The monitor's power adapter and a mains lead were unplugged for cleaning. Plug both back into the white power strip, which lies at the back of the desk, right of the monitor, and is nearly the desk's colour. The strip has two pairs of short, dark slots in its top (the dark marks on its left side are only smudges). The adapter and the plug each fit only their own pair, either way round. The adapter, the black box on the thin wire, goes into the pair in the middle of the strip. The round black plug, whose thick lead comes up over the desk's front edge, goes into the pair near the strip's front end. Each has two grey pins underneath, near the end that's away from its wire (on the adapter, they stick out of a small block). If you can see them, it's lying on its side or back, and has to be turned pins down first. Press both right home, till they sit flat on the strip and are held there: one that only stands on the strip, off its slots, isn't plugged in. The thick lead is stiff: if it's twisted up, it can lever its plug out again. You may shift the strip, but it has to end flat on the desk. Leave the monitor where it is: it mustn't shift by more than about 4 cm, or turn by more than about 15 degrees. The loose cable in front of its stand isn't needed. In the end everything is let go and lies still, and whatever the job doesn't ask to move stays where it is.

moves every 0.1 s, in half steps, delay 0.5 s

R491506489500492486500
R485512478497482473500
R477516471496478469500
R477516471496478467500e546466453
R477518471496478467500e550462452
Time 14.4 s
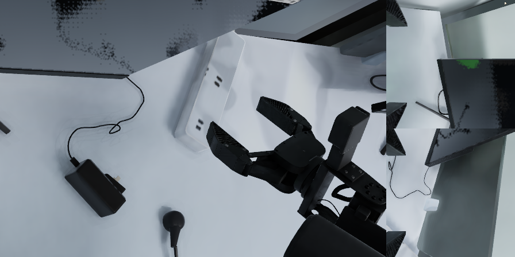C551 R641681335458560568585501552108e631668220 L457677278508557582600500490108e490642152

R478520467496476467500
R478520469496476467500
R478518469496478467500
R477516471496478469500
R475516471496476469500
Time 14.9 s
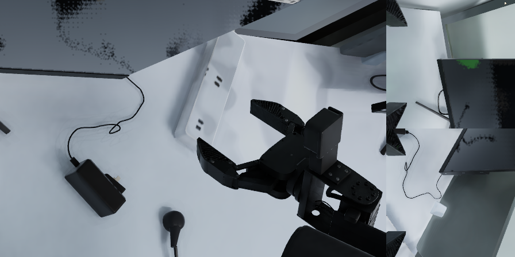C551 R638683330464570562575482564108e637664212 L457677278508557582600500490108e490642152

R477516471496476467500
R475518471496478467500
R473520472496478469500
R473520472496476469500
R475522473496476469500
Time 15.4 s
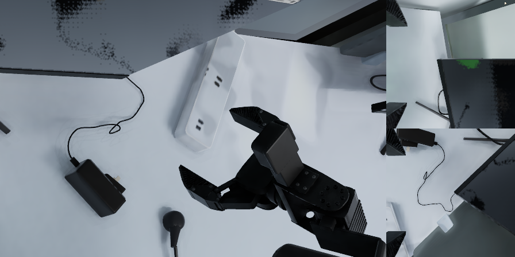C551 R633687323475581553553465577108e646655205 L457677278508557582600500490108e490642152

R473522474496476469500
R473524476496478469500
R471526474496478469500
R471528476494476471500
R471528476494476471500
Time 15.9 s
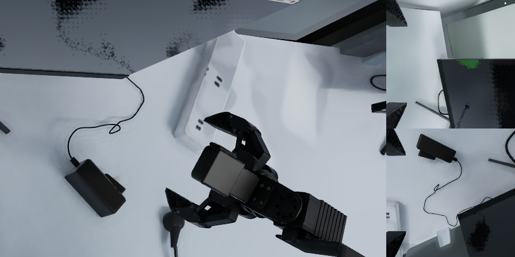C551 R628691317490587548525455586108e655647203 L457677278508557582600500490108e490642152

R474526483496478469500
R472530482496478469500
R472530484496478469500
R472530482496478469500
R474528485496478471500
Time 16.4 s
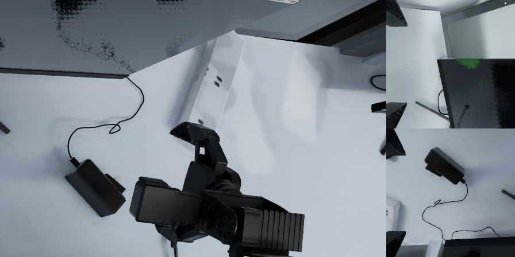C551 R623696312507589545494455589108e662642209 L457677278508557582600500490108e490642152

R474528485496478471500
R476526485498478469500
R474528485496478469500
R474530483496478469500
R475526487498478469500e465530488
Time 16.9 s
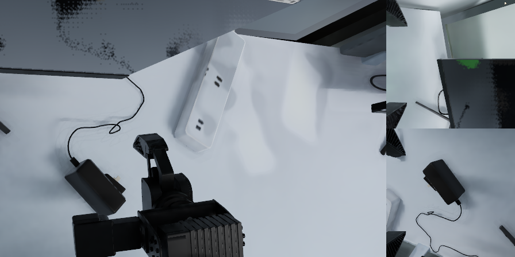C551 R618702308524585546465463586108e661646216 L457677278508557582600500490108e490642152

R478526485496480471500e464528481
R482522486497486477500
R485518490498488482500
R491512493497492490500
R493508495497494492500e479510477
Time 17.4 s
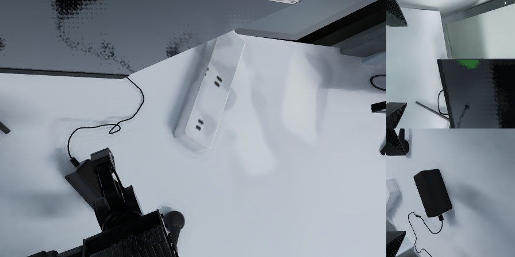C551 R612708304538577551440479577108e656652218 L457677278508557582600500490108e490642152

R493508495499494490500e471512470
R495510491499496490500
R497510494499494492500
R495508495499494492500
R494508497499494490500e475508477
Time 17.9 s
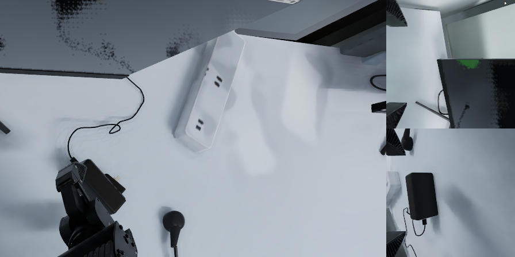C551 R608712302544571554429491570108e651656216 L457677278508557582600500490108e490642152

R493508495499494492500e470510468
R499506494
R502502498
hold
hold
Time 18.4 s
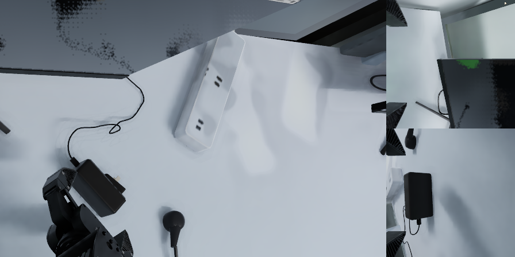C551 R607714301547568557425498566108e647658213 L457677278508557582600500490108e490642152

hold
R513512512
R522522521
R525522523
R514510514e489504491
R511508511e486504486
R511510507
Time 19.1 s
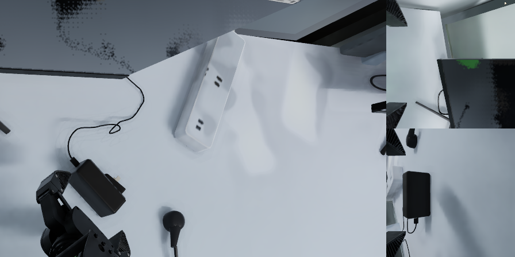C551 R606715301548567557423500564108e643659209 L457677278508557582600500490108e490642152

R513512510
R509510507
R509506509
R507506509
R507504507e491504493
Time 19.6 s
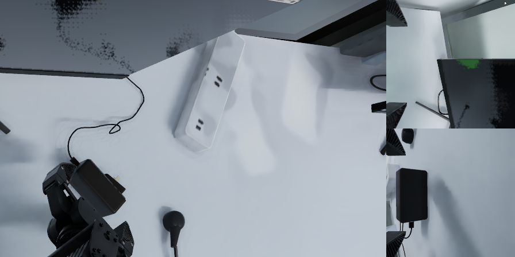C551 R610719305548567557423500564108e643659209 L457677278508557582600500490108e490642152

R507504507e489504493
R507506505
R504504502
hold
hold
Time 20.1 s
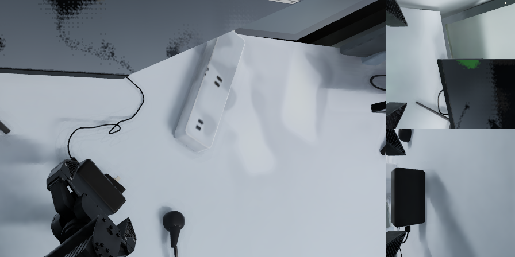C551 R612721307548567557423500564108e643659209 L457677278508557582600500490108e490642152

hold
hold
R500500502500500500460
R500500500500500500460
R500500500498500500460
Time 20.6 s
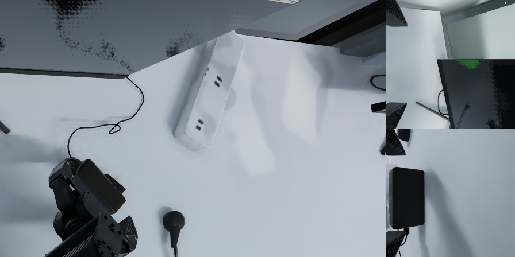C551 R613722308548567557423500564108e642660208 L457677278508557582600500490108e490642152

R500500500498500500460
R500500500500500500460
R500502500500500500460
R500502498500500500460
hold
hold
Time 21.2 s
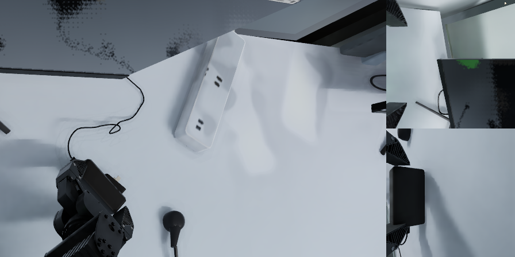C551 R613722308548567557423500564087e642660209 L457677278508557582600500490108e490642152

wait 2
R504490499487502510490
R508480497475504519490
R513474506475504523490
R516470514477506523490
R518474514477506521490
R516480516479506522490
R516484514477506521490
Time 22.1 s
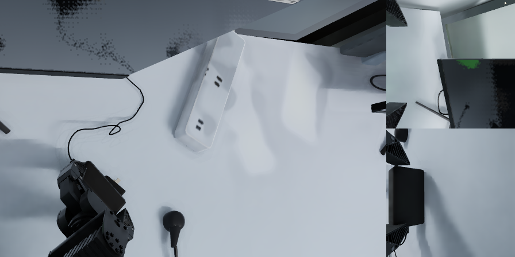C551 R613722306545574551424501565087e643659210 L457677278508557582600500490108e490642152

R520486515475506521490
R518486514475506521490
R519488512477506521490
R517490512477506521490e544466554
R519492510475506521490e551456559
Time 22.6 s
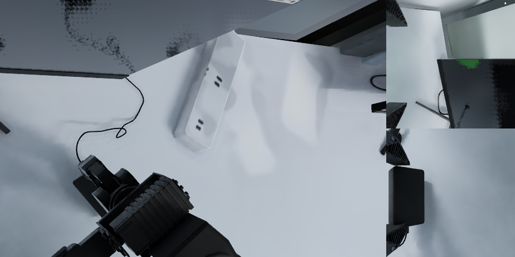C551 R615719305527592527427502568087e650657218 L457677278508557582600500490108e490642152

R521494511475504521490
R515496508475504521490
R515494510475506521490e529462556
R513496510473506523490e531454560
R519498506473504521490
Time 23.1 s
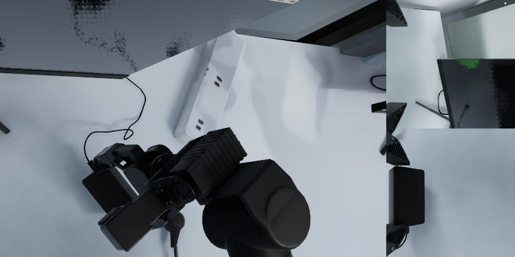C551 R617718305506600501429504571087e657653230 L457677278508557582600500490108e490642152

R515500506473504521490
R511500505473506523490e497484556
R509498509475506525490e494484562
R515502508473504521490
R511506507473504521490
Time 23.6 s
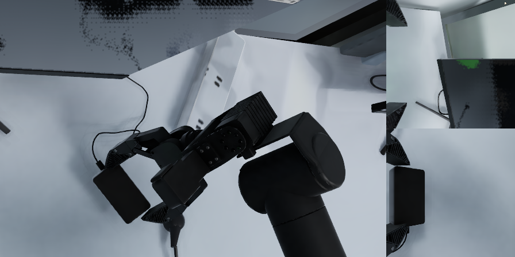C551 R620718304484596475431507572087e664644243 L457677278508557582600500490108e490642152

R501508508482504518490
R503506510489504511490
R501504506491502509490
R503506504491500507490
R503506504491500507490
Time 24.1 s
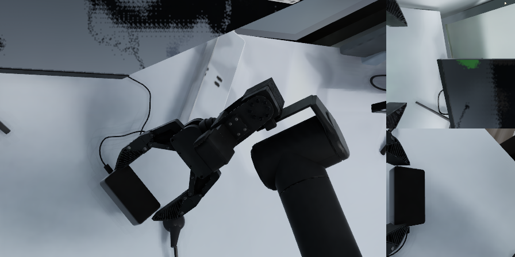C551 R623719303464580453432512572087e661643256 L457677278508557582600500490108e490642152

R503506504491500507490
R503502504
R503500504
R499496506
R499498506
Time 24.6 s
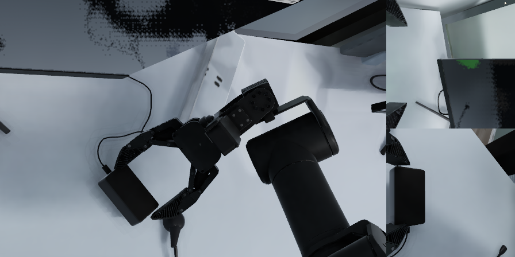C551 R624721304454570445433513573087e655643267 L457677278508557582600500490108e490642152

R497498506
R496496503e507498495
R498496502e507498493
hold
hold
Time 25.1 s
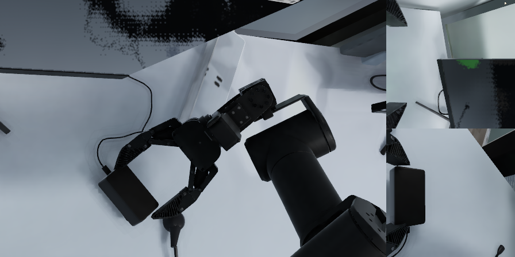C551 R625722304453567443433515572087e651641273 L457677278508557582600500490108e490642152

hold
R500500500500500498521
R500500500502500498521
R500500500502500500519
R500502498500500500510
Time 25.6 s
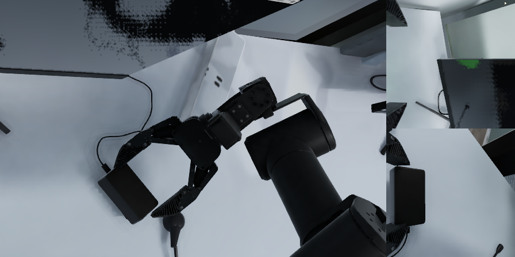C551 R624722304453567443432514572087e651641273 L457677278508557582600500490108e490642152

hold
hold
hold
hold
hold
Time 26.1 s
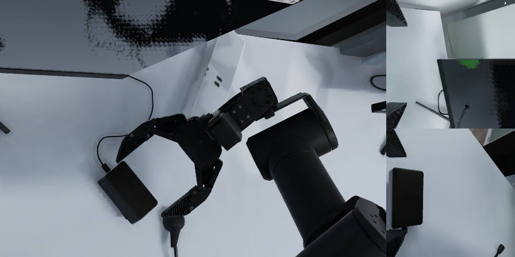C551 R624722304453568443432514572106e652641273 L457677278508557582600500490108e490642152

hold
R511484509509498489500
R520468521521496476500
R517466508526492471500
R501478492526492473500
R496484483523490475500
R496484483524490473500
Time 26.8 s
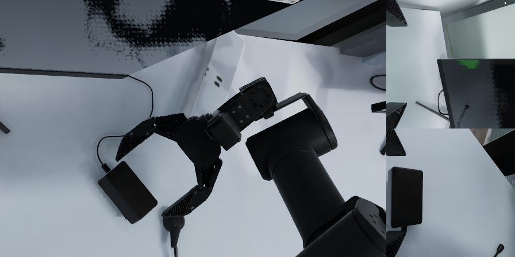C551 R624722305454569445433514573107e654639272 L457677278508557582600500490108e490642152

R494484487524492473500
R492484487523492475500
R493490489523492475500
R492492487524492473500
R490496487524494473500
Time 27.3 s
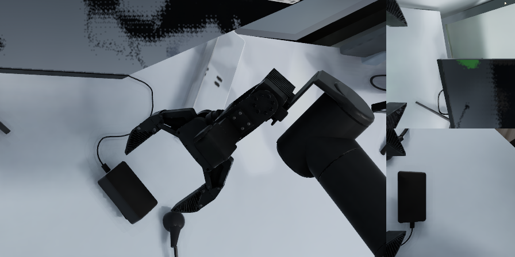C551 R626716307476589462433513573107e670621263 L457677278508557582600500490108e490642152

R488498486523494475500
R490502485521492474500
R488506484521492474500
R484508484521494476500
R484510482521494476500
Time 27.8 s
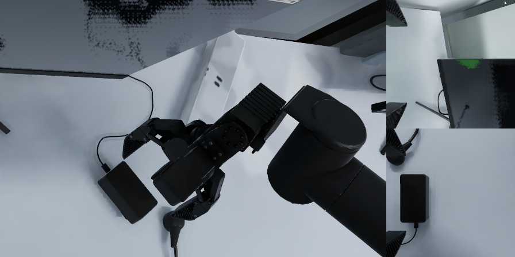C551 R626713307502599484433514573107e675610258 L457677278508557582600500490108e490642152

R484510484521494474500
R484512482521494476500
R486512482510496487500
R492512483
R500504498
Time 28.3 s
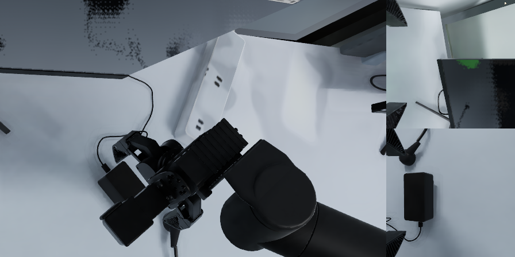C551 R625713307528596508433513573107e674616257 L457677278508557582600500490108e490642152

hold
hold
hold
R506514501
R511524505
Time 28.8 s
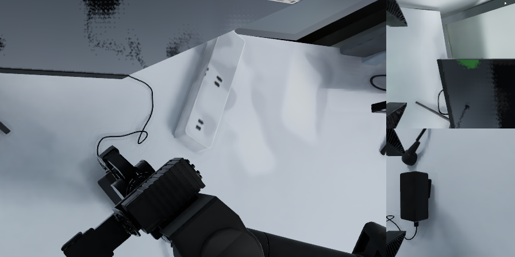C551 R623714305540590520432514572107e670627258 L457677278508557582600500490108e490642152

R514526504
R508514501
R506512499
R506514501
R508514501
R506512501
R504512499
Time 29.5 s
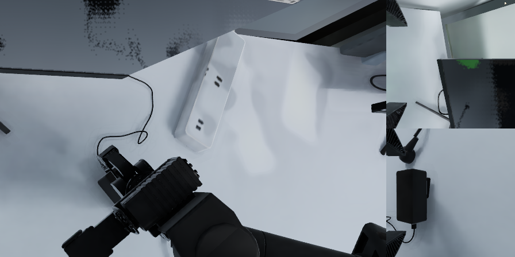C551 R625718306540589520432514572107e670627257 L457677278508557582600500490108e490642152

R504512499
R504510500
R504508500
R502506498
R500504498
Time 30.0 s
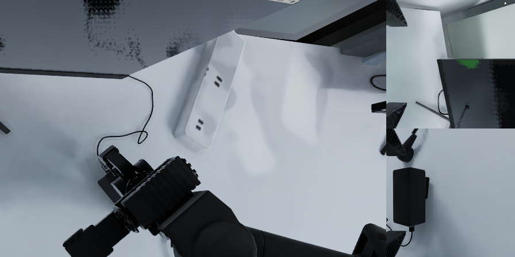C551 R626721307540589520432514572107e670627257 L457677278508557582600500490108e490642152

hold
hold
hold
R500500498498502500460
R500500498498502500460
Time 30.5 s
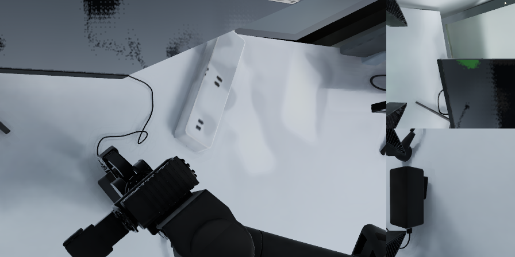C551 R627722307540589520432514572107e670628257 L457677278508557582600500490108e490642152

R500500502500500500460
R500500502500500500460
R500500502502500500460
R500498502502500500460
hold
hold
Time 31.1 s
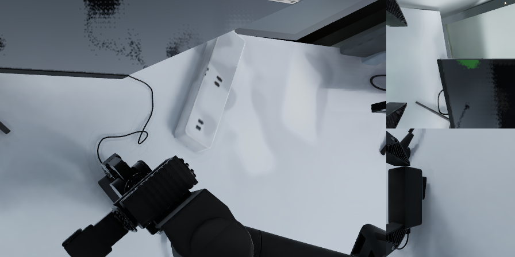C551 R627723306540590519433515572086e670628257 L457677278508557582600500490108e490642152

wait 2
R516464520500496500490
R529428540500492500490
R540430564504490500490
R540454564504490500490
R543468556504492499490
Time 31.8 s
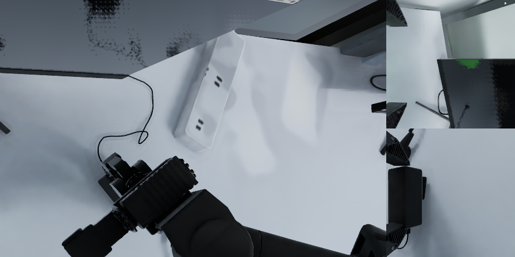C551 R627723307540590520433514573086e670627257 L457677278508557582600500490108e490642152

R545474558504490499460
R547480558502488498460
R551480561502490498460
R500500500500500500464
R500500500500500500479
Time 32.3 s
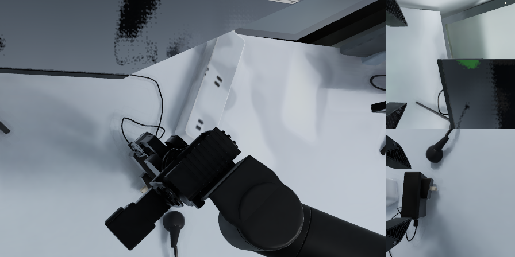C551 R634711316538590522427514567068e674615257 L457677278508557582600500490108e490642152

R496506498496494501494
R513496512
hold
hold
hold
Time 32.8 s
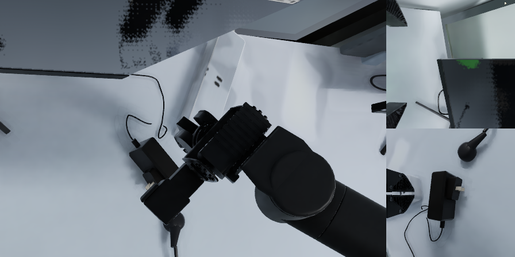C551 R641708325537589526423514562003e676609257 L457677278508557582600500490108e490642152

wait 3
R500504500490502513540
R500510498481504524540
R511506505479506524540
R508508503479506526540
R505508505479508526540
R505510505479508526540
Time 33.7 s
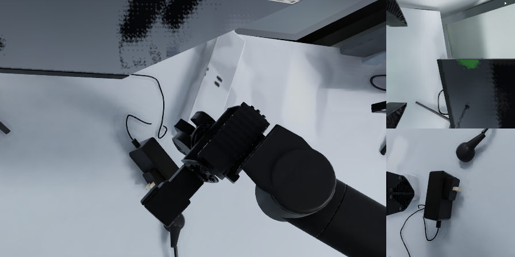C551 R641709325535591524422514561003e676609257 L457677278508557582600500490108e490642152

R503510504479506526540
R504510502479506526532
R502512502476506527520
R502512502476508527509
R503512504481508524500
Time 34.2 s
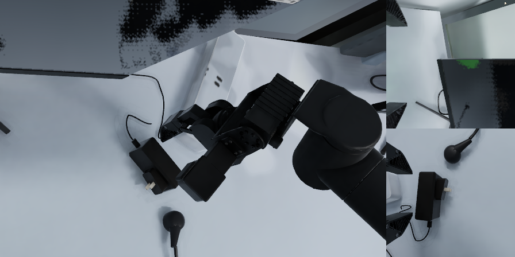C551 R642712324513599502422509562069e675608258 L457677278508557582600500490108e490642152

R501510504483506522500
R500508504486504516500
R500510502486506516500
R498510500483506520500
R502510502484506516500
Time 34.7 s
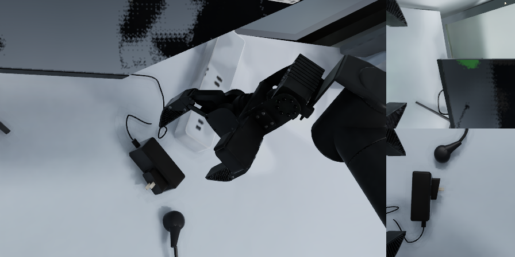C551 R642715323489598481423504564108e670618265 L457677278508557582600500490108e490642152

R497506506493504507500
R495502507
hold
hold
hold
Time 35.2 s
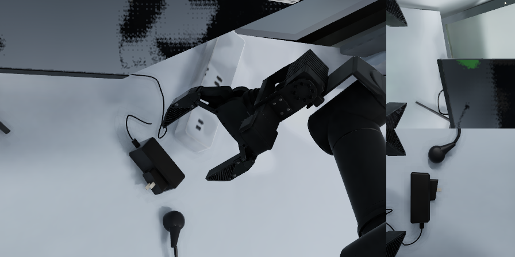C551 R642717322472590467425501566108e660628275 L457677278508557582600500490108e490642152

R497514494
R493526489
R492528487
R493516491
R495514493
R495514493e491506505
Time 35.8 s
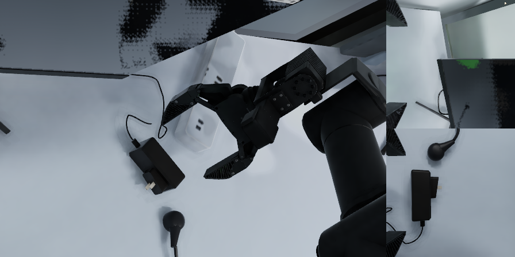C551 R642717323470589467426500567108e655631279 L457677278508557582600500490108e490642152

R495514493
R497512492e491504505
R495512493
R497512494e491506507
R497510494e489506507
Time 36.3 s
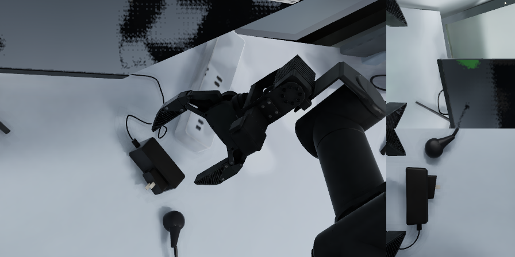C551 R640722321470589467426500567108e654632278 L457677278508557582600500490108e490642152

R497510494
R496506498e491504507
Re491502509
Re491502507
Re491502507
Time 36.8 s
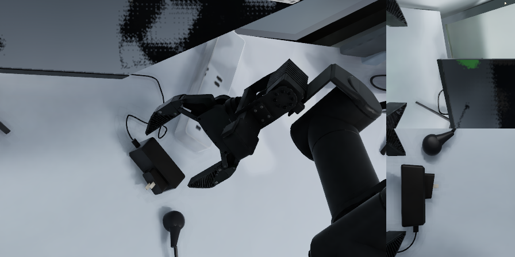C551 R639725320470589467426500567108e654633278 L457677278508557582600500490108e490642152

Re491502507
Re491502507
Re491502507
R500500498500498502460e491504507
R500500500500498502460e491502507
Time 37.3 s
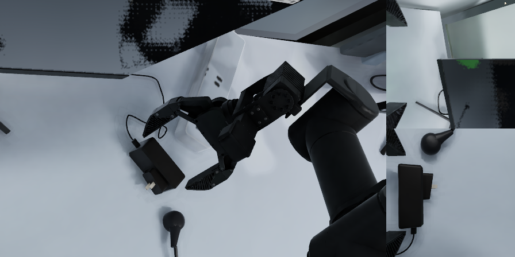C551 R639726320470589466425500567108e654634278 L457677278508557582600500490108e490642152

R500500502500500500460
R500498502500500500460
R500498498500500500460
R500500500500500500460
R500500500500500502460
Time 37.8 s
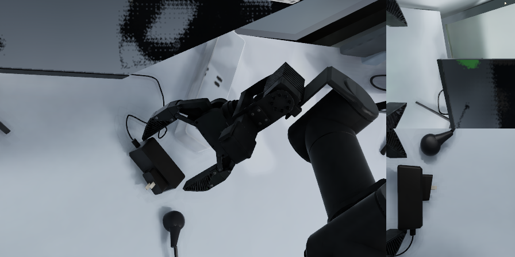C551 R639726319470589466425500566095e653634278 L457677278508557582600500490108e490642152

hold
hold
hold
hold
R507476511509498493490
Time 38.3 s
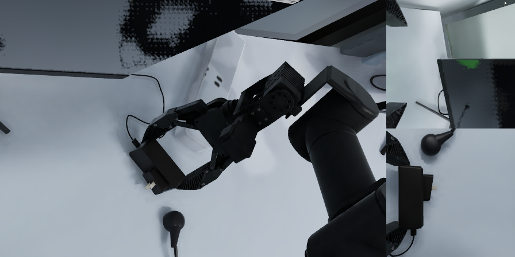C551 R639726319470589466425500566086e653634278 L457677278508557582600500490108e490642152

R513450522516496488490
R517440524520492484490
R517450524520492484490
R517462528524492483490
R520470533527492479490
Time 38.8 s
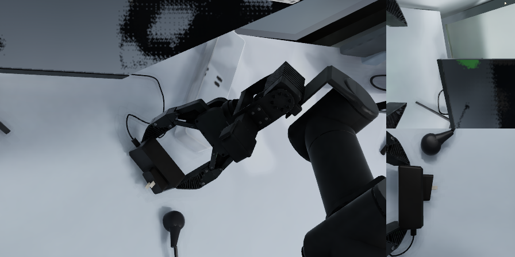C551 R639726320470589467425500567086e654633278 L457677278508557582600500490108e490642152

R518476531527490479490
R518480533527492479490
R520480533527492477490
R518480533529490477490
R518480534529490479490
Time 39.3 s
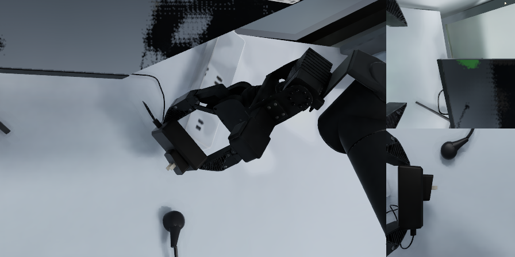C551 R644714327486598484422499563086e668620267 L457677278508557582600500490108e490642152

R518480533527492479490
R518480533527492477490
R518482531527492477490
R519484529527492479490
R519486529527492479490
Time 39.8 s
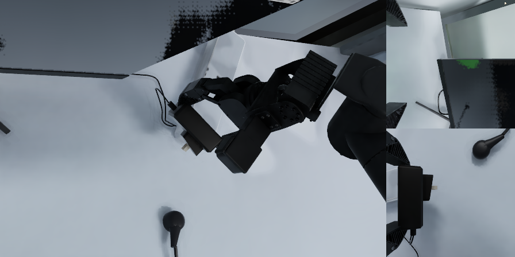C551 R649709337506599509418500557086e674610261 L457677278508557582600500490108e490642152

R518488531525492479490
R518490533525492479490
R523494541527492477490
R523502541527492479490
R523510541523494481490
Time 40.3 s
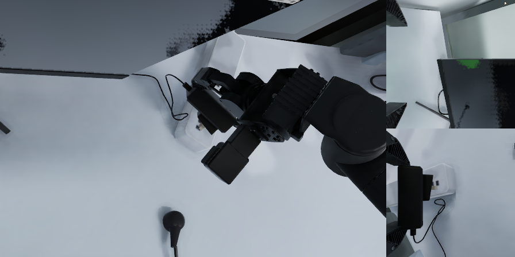C551 R655704346525590535414503552086e676605257 L457677278508557582600500490108e490642152

R526512537518496482490
R520510531516496488490
R514506516509498493490
R512506514507498493490
R512502520509498493490
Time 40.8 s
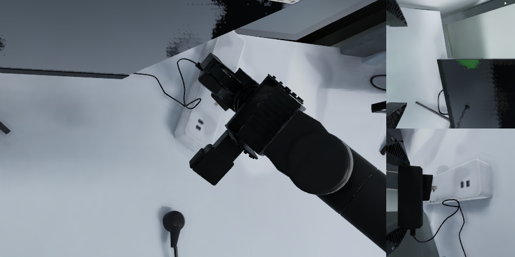C551 R661701357538572558412508547086e676607257 L457677278508557582600500490108e490642152

R512504518509498493490
R510504515507498493490
R509506511505500495490
R507502509504500497490
R509502509504498497490
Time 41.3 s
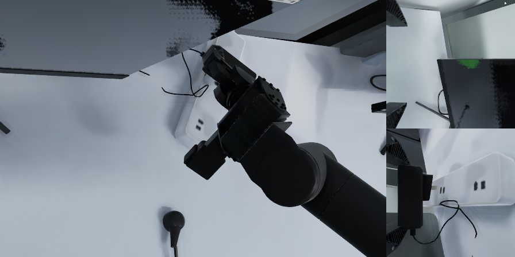C551 R664702363542561567412511545086e674613258 L457677278508557582600500490108e490642152

R509502509504498497490e497518494
R509502509504500497490e497520496
R507502507
R505500505
R503498504
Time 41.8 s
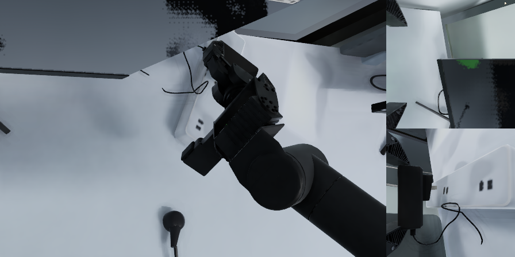C551 R666703367544556571412513545086e673616258 L457677278508557582600500490108e490642152

R501498504
R501498504
hold
hold
hold
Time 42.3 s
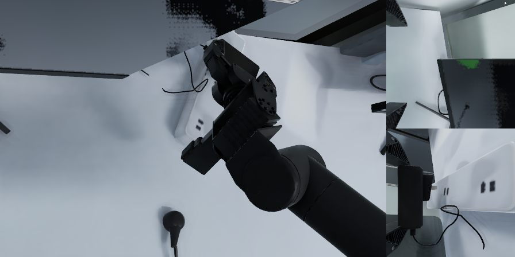C551 R667703368544554572412513545086e673619258 L457677278508557582600500490108e490642152

hold
R500502500
R498506500
R498508500
R498510498
R498510498
R499512496
R499512496
R499512496498498500490
R498512498
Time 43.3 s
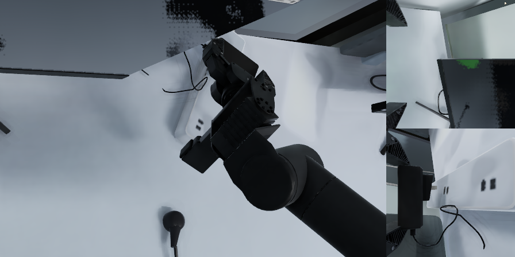C551 R667704368544553572412513545086e673620258 L457677278508557582600500490108e490642152

R500512496
R500514496
R500514496
R500512496
R500512498
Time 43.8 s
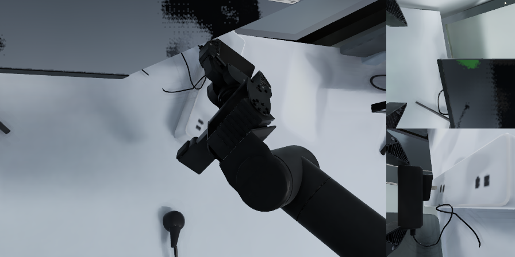C551 R667706368544553572411513544086e672621258 L457677278508557582600500490108e490642152

R500512498
R500512496
R499514496
R497516496
R497518494
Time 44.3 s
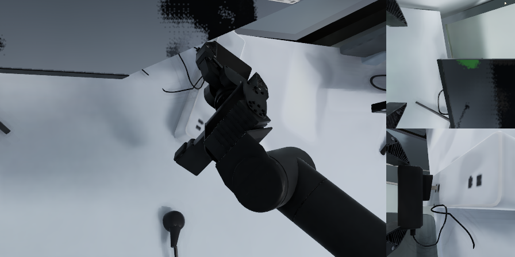C551 R667708368544554572411513544086e672622258 L457677278508557582600500490108e490642152

R499516494
R499518494
R499520492
R499522492
R500500500500500500490
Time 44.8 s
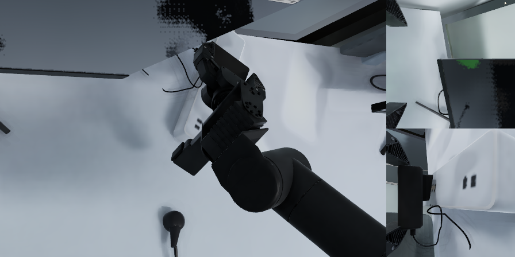C551 R667709369544553573411513544086e671624259 L457677278508557582600500490108e490642152

R500500500
hold
hold
hold
R499504496
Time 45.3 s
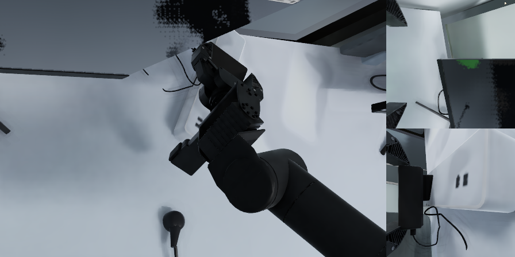C551 R667711369544553573411513544086e670625259 L457677278508557582600500490108e490642152

R497506496
R497510494
R497512494
R497516492
R497518492
R495522489
R500500500500500500490
hold
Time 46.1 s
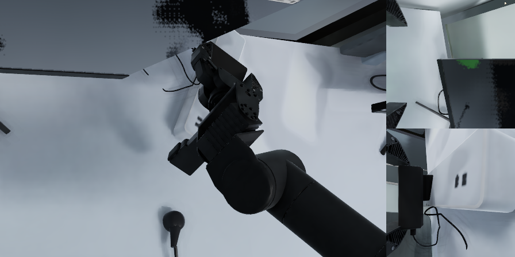C551 R667711369544552573411513545086e670626259 L457677278508557582600500490108e490642152

hold
hold
hold
R500502500500500500522
R500502500500500500522
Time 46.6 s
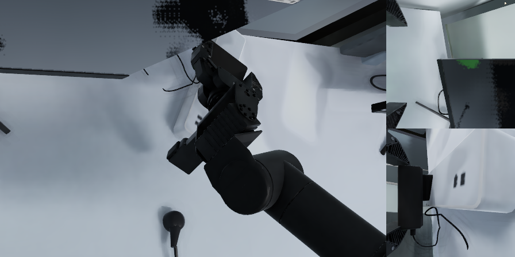C551 R667711370545551574411512545086e670626259 L457677278508557582600500490108e490642152

R500502500500500500520
R500502500500500500510
hold
hold
hold
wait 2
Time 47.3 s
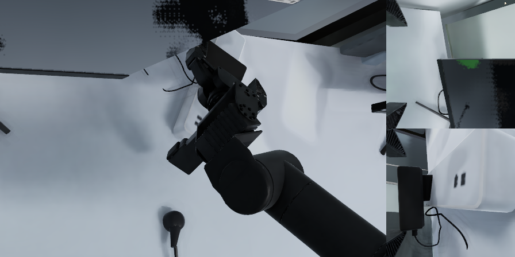C551 R667711370544551574411512545106e670626259 L457677278508557582600500490108e490642152

hold
R484474468
R466448435498500502500
R468470421491498507500
R477498425487498508500
R483510423485500508500
R483510423485500510500
R485512424485500510500
R485514424485500510500
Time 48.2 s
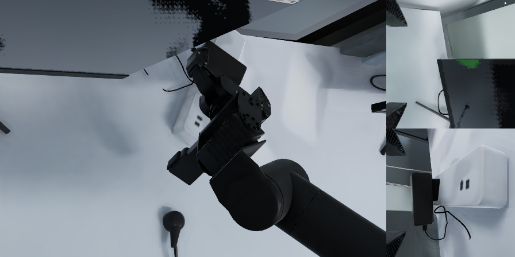C551 R663705362544552573411511545108e673620256 L457677278508557582600500490108e490642152

R490510450489500507500
R492510451489500507500
R488512436487500508500
R485514424485500510500
R490510448489500507500
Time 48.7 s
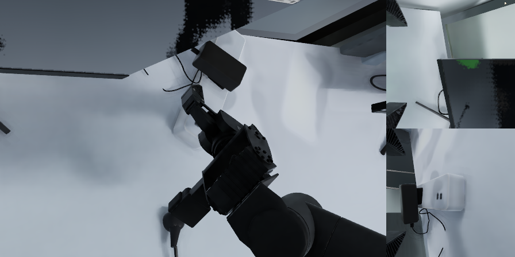C551 R658706344539564566410509544108e677607253 L457677278508557582600500490108e490642152

R492510451489500507500
R488512436487500508500
R485512424485500510500
R490510448489500507500
R492508449489500505500
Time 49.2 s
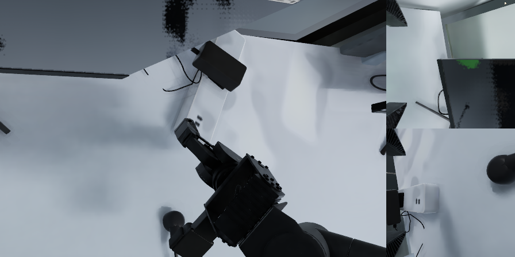C551 R655709330533573559410506543108e678598251 L457677278508557582600500490108e490642152

R488510436487500508500
R487512428485500510500
R492508449489502507500e495476509
R495506457491502505500e495480511
R491508459491500505500
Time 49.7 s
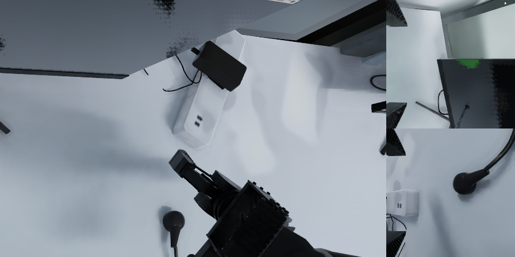C551 R652711316528581552409504542108e678592251 L457677278508557582600500490108e490642152

R493508461491500505500
R494506467493500505500
R497504473
R497502477496500501500
R496502481
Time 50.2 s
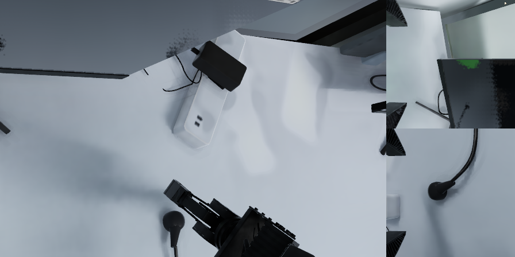C551 R650713303522587544410501543108e677586251 L457677278508557582600500490108e490642152

R498502486496500501500
R498502486
R498502488496500501500
R496502487
R497502490
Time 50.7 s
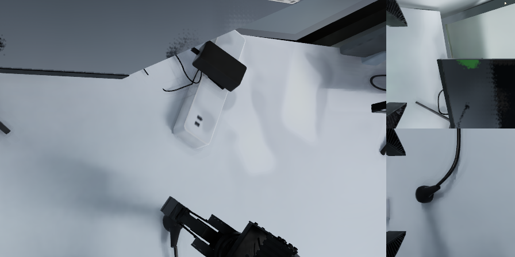C551 R649714297519589541409500542108e677584251 L457677278508557582600500490108e490642152

R497500492
R499500494
hold
hold
hold
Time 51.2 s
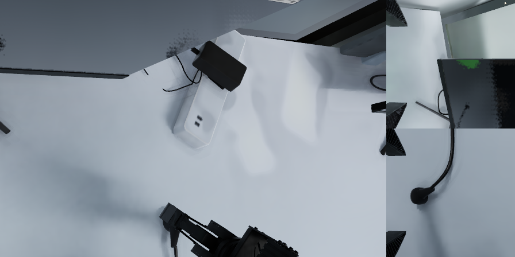C551 R648715294519590539409500542108e676583251 L457677278508557582600500490108e490642152

hold
R503518504498500502460
R507530511498502502460
R506530517502502500462
R503516510502500500478
R503514508500500500493
R503516510
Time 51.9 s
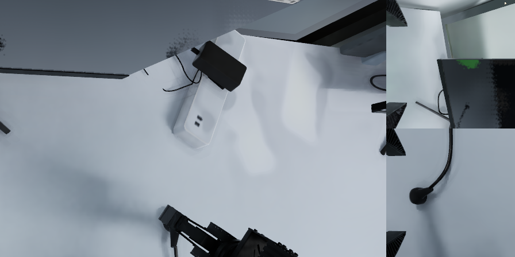C551 R648716294518591538409500542106e677583251 L457677278508557582600500490108e490642152

R503516508
R503512506
R501510506
R501510508
R501510506
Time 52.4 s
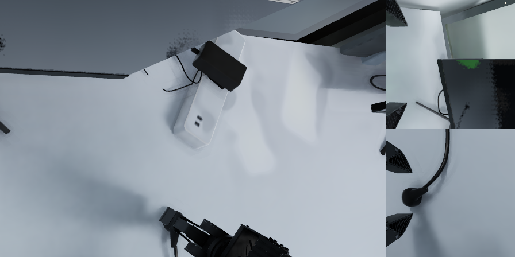C551 R649721296518591538410500543065e677589251 L457677278508557582600500490108e490642152

R501508506
R501506506
R501504504
R500502504
hold
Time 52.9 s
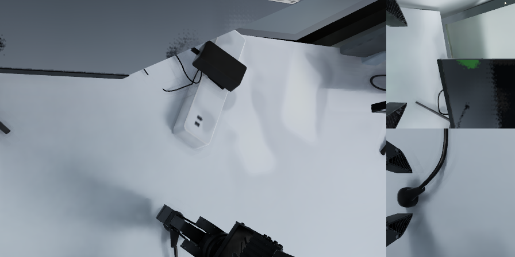C551 R650724297518591538410500543065e678592251 L457677278508557582600500490108e490642152

hold
hold
R500500502500502500460
R500500502500502500460
R500500502500500500460
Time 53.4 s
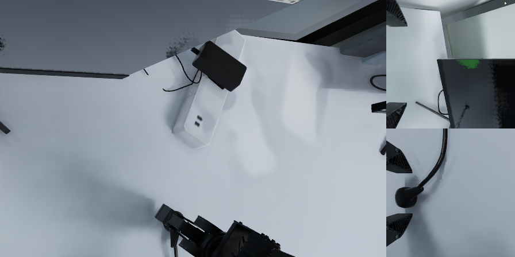C551 R650725297518591538410500543065e678593251 L457677278508557582600500490108e490642152

R500498502500500500462
R500498502500500500466
R500500502500500500466
R500500500500500500466
hold
hold
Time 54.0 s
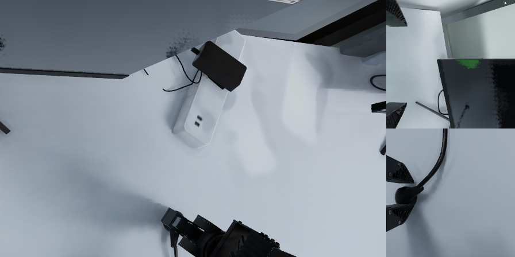C551 R650725298518591538410500543034e678593251 L457677278508557582600500490108e490642152

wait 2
R502478514500484500490
R504456531500468500490
R511442544502462498490
R509444543502462498490
R511454544502462498490
R510464546502462498490
R510478546502462498490
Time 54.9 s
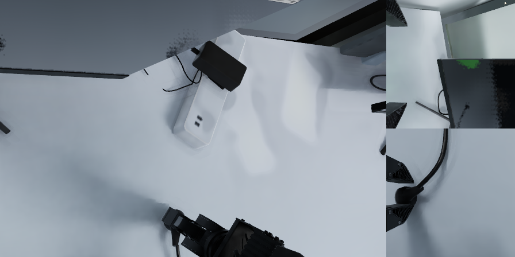C551 R650723299515591538407500536034e677590251 L457677278508557582600500490108e490642152

R508486545502460498490
R509494543502462498490
R509496543500462498490
R507498543500462500490
R506498545502462500490
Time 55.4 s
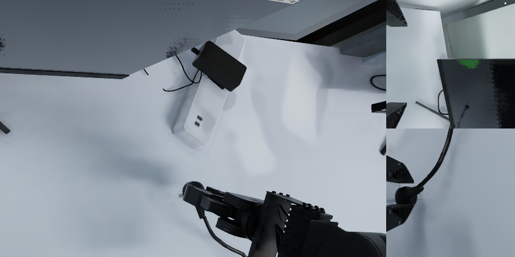C551 R651712309500591542400499502034e674575253 L457677278508557582600500490108e490642152

R507500543502462498490
R506498545502464498490e499520520
R505496543502466500490e498520520
R503498537500470500490
R499496536502478500490
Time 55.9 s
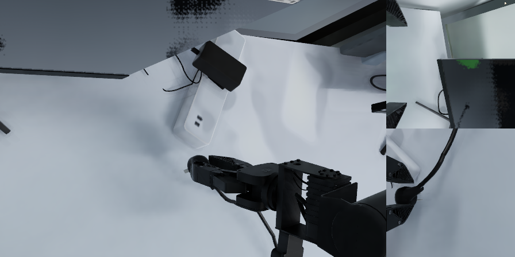C551 R651711319485591539406499466034e673576255 L457677278508557582600500490108e490642152

R496490532506488501490
R494490530506488501490
R500498518502486500490
R502500516500490500490
R502498512500490500490
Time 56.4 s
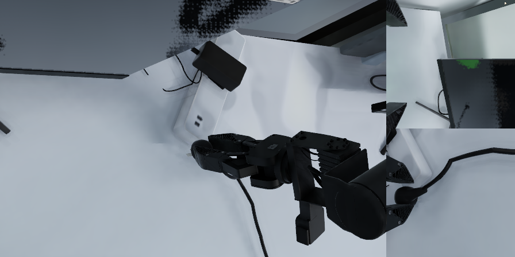C551 R653712326475591532420499440034e674581259 L457677278508557582600500490108e490642152

R500498512500490500490
R500500514502490500490
R500500514502490500490
R501498510
R501498506
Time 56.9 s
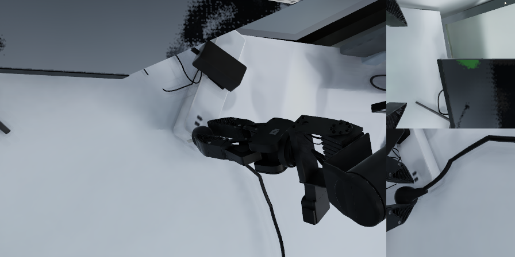C551 R653710331471591531427500431034e674585259 L457677278508557582600500490108e490642152

hold
hold
hold
hold
hold
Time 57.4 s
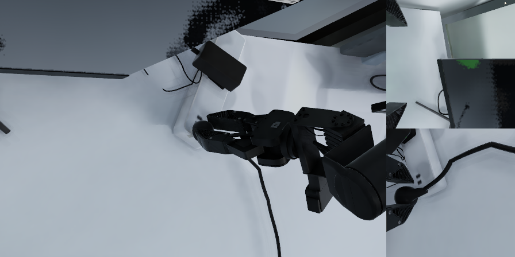C551 R653710333469591529432500427034e675587260 L457677278508557582600500490108e490642152

hold
hold
hold
hold
hold
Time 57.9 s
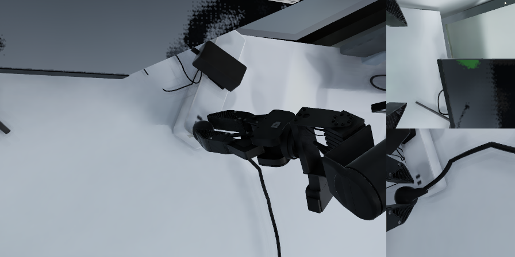C551 R653710333469591529432500426034e675587260 L457677278508557582600500490108e490642152

hold
hold
hold
hold
hold
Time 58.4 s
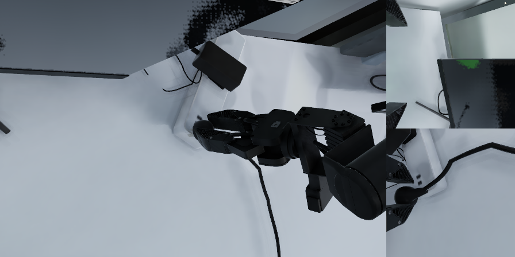C551 R653710334469590529432500426034e675587260 L457677278508557582600500490108e490642152

hold
hold
hold
R505502511497498496490
R509502521491496491490
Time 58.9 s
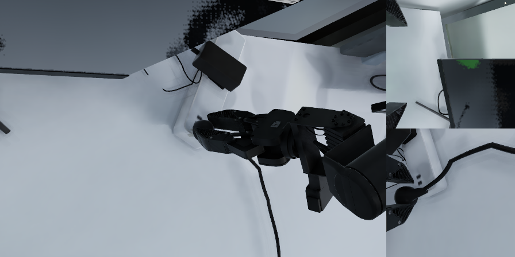C551 R653710334469590529432500426034e675588260 L457677278508557582600500490108e490642152

R508502529491496491490
R506502533493496491490
R502504518497498496490
R503506508495496495490
R507508505493496493490
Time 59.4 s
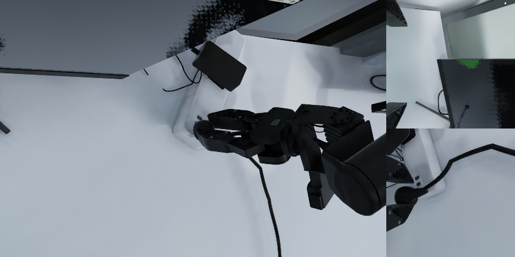C551 R654711334471592526433500425034e675589260 L457677278508557582600500490108e490642152

R508504513493496491490
R505506505495498495490
R506508501
R506510499496500498490
R504508497
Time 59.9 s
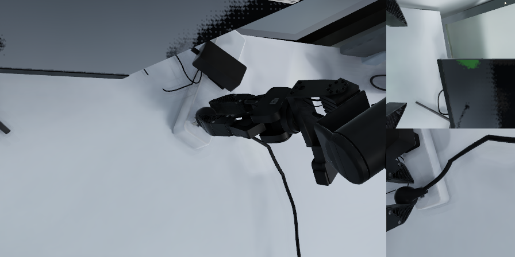C551 R655711340475595521436500423034e673593265 L457677278508557582600500490108e490642152

R501506492
R501506488
R504506486
R503504490
R503504494
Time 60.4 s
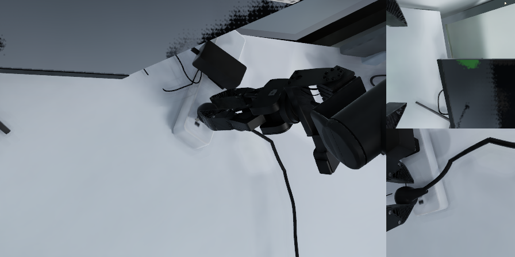C551 R657712342478596518437500422034e669591271 L457677278508557582600500490108e490642152

R502504496
R502502496
hold
hold
R502502496
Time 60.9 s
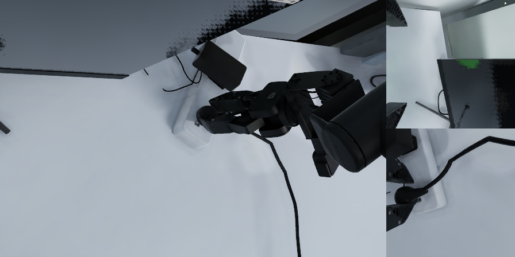C551 R657713341478596517438500422034e670591271 L457677278508557582600500490108e490642152

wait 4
R500504498498500498490
R500506498497500496490
R500508498
R500508500
R502508500
R502508498
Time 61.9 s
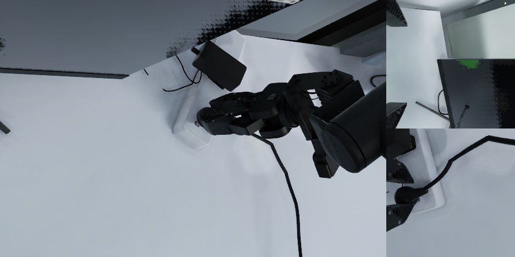C551 R657713341479596517437500422034e670591271 L457677278508557582600500490108e490642152

R502510496
R500500500
R500500500
hold
hold
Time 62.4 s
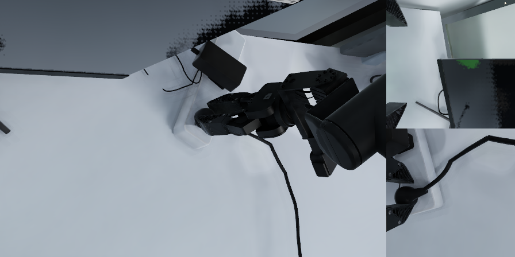C551 R657714341481597516438500422034e668591273 L457677278508557582600500490108e490642152

hold
R500504500
R500508500
R502510498
R502510498
R502510498
R502510498
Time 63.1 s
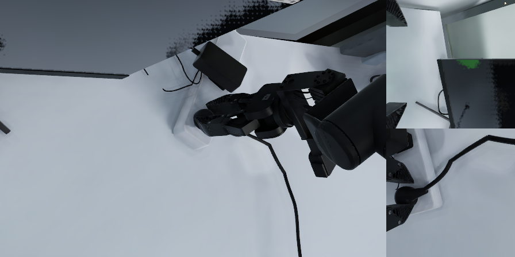C551 R657715340481597516437500422034e668591273 L457677278508557582600500490108e490642152

R502512496
R500500500
hold
hold
hold
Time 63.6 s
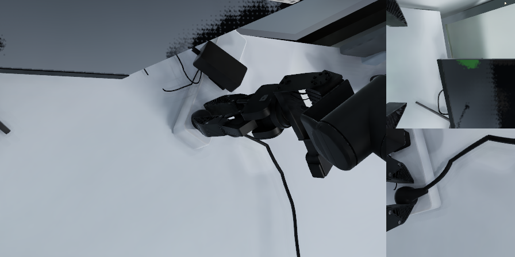C551 R657717341480597516437500422034e667592274 L457677278508557582600500490108e490642152

hold
R500500502502500500518
R500500502502500500518
R500500502500500500516
R500500498500500500507
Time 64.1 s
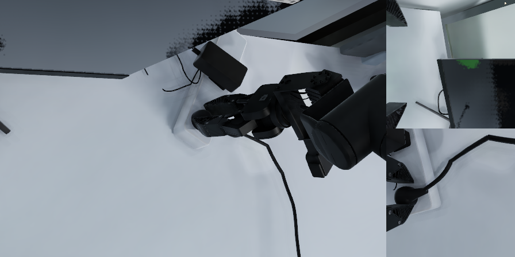C551 R657717341481597515437500422034e667592274 L457677278508557582600500490108e490642152

hold
R500502496
hold
hold
hold
hold
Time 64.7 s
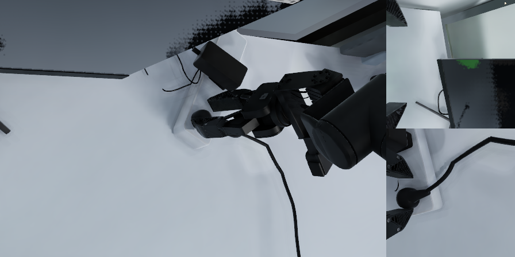C551 R657716341480597516437500422050e668592274 L457677278508557582600500490108e490642152

R505478495
R509456491
R507440477
R506438467
R493458477
R492450469
R500462470
R514452451
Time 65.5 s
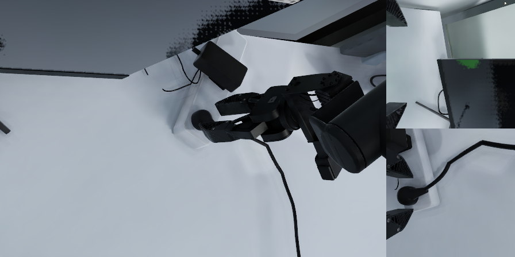C551 R659712338482597515438500422050e670590270 L457677278508557582600500490108e490642152

R509440431
R519432414
R512458449
R506486483
hold
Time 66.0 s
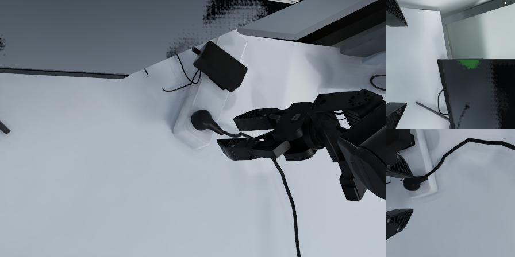C551 R659701328480597516437500422050e674581258 L457677278508557582600500490108e490642152

hold
R500498504
R500498504
hold
hold
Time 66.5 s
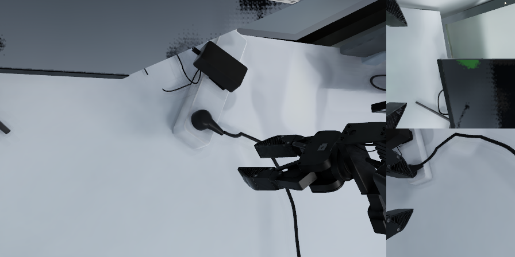C551 R661692316481597516437500422050e670565252 L457677278508557582600500490108e490642152

hold
hold
hold
hold
hold
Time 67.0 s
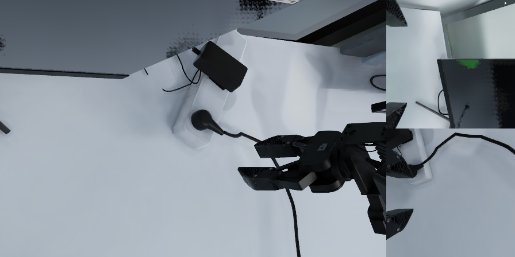C551 R661692316481597516437500422050e670565252 L457677278508557582600500490108e490642152

hold
hold
hold
hold
hold
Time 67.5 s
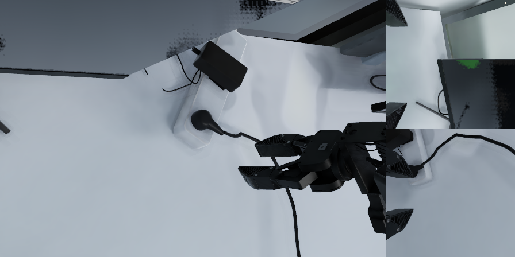C551 R661692316481597516437501422050e670565252 L457677278508557582600500490108e490642152

done
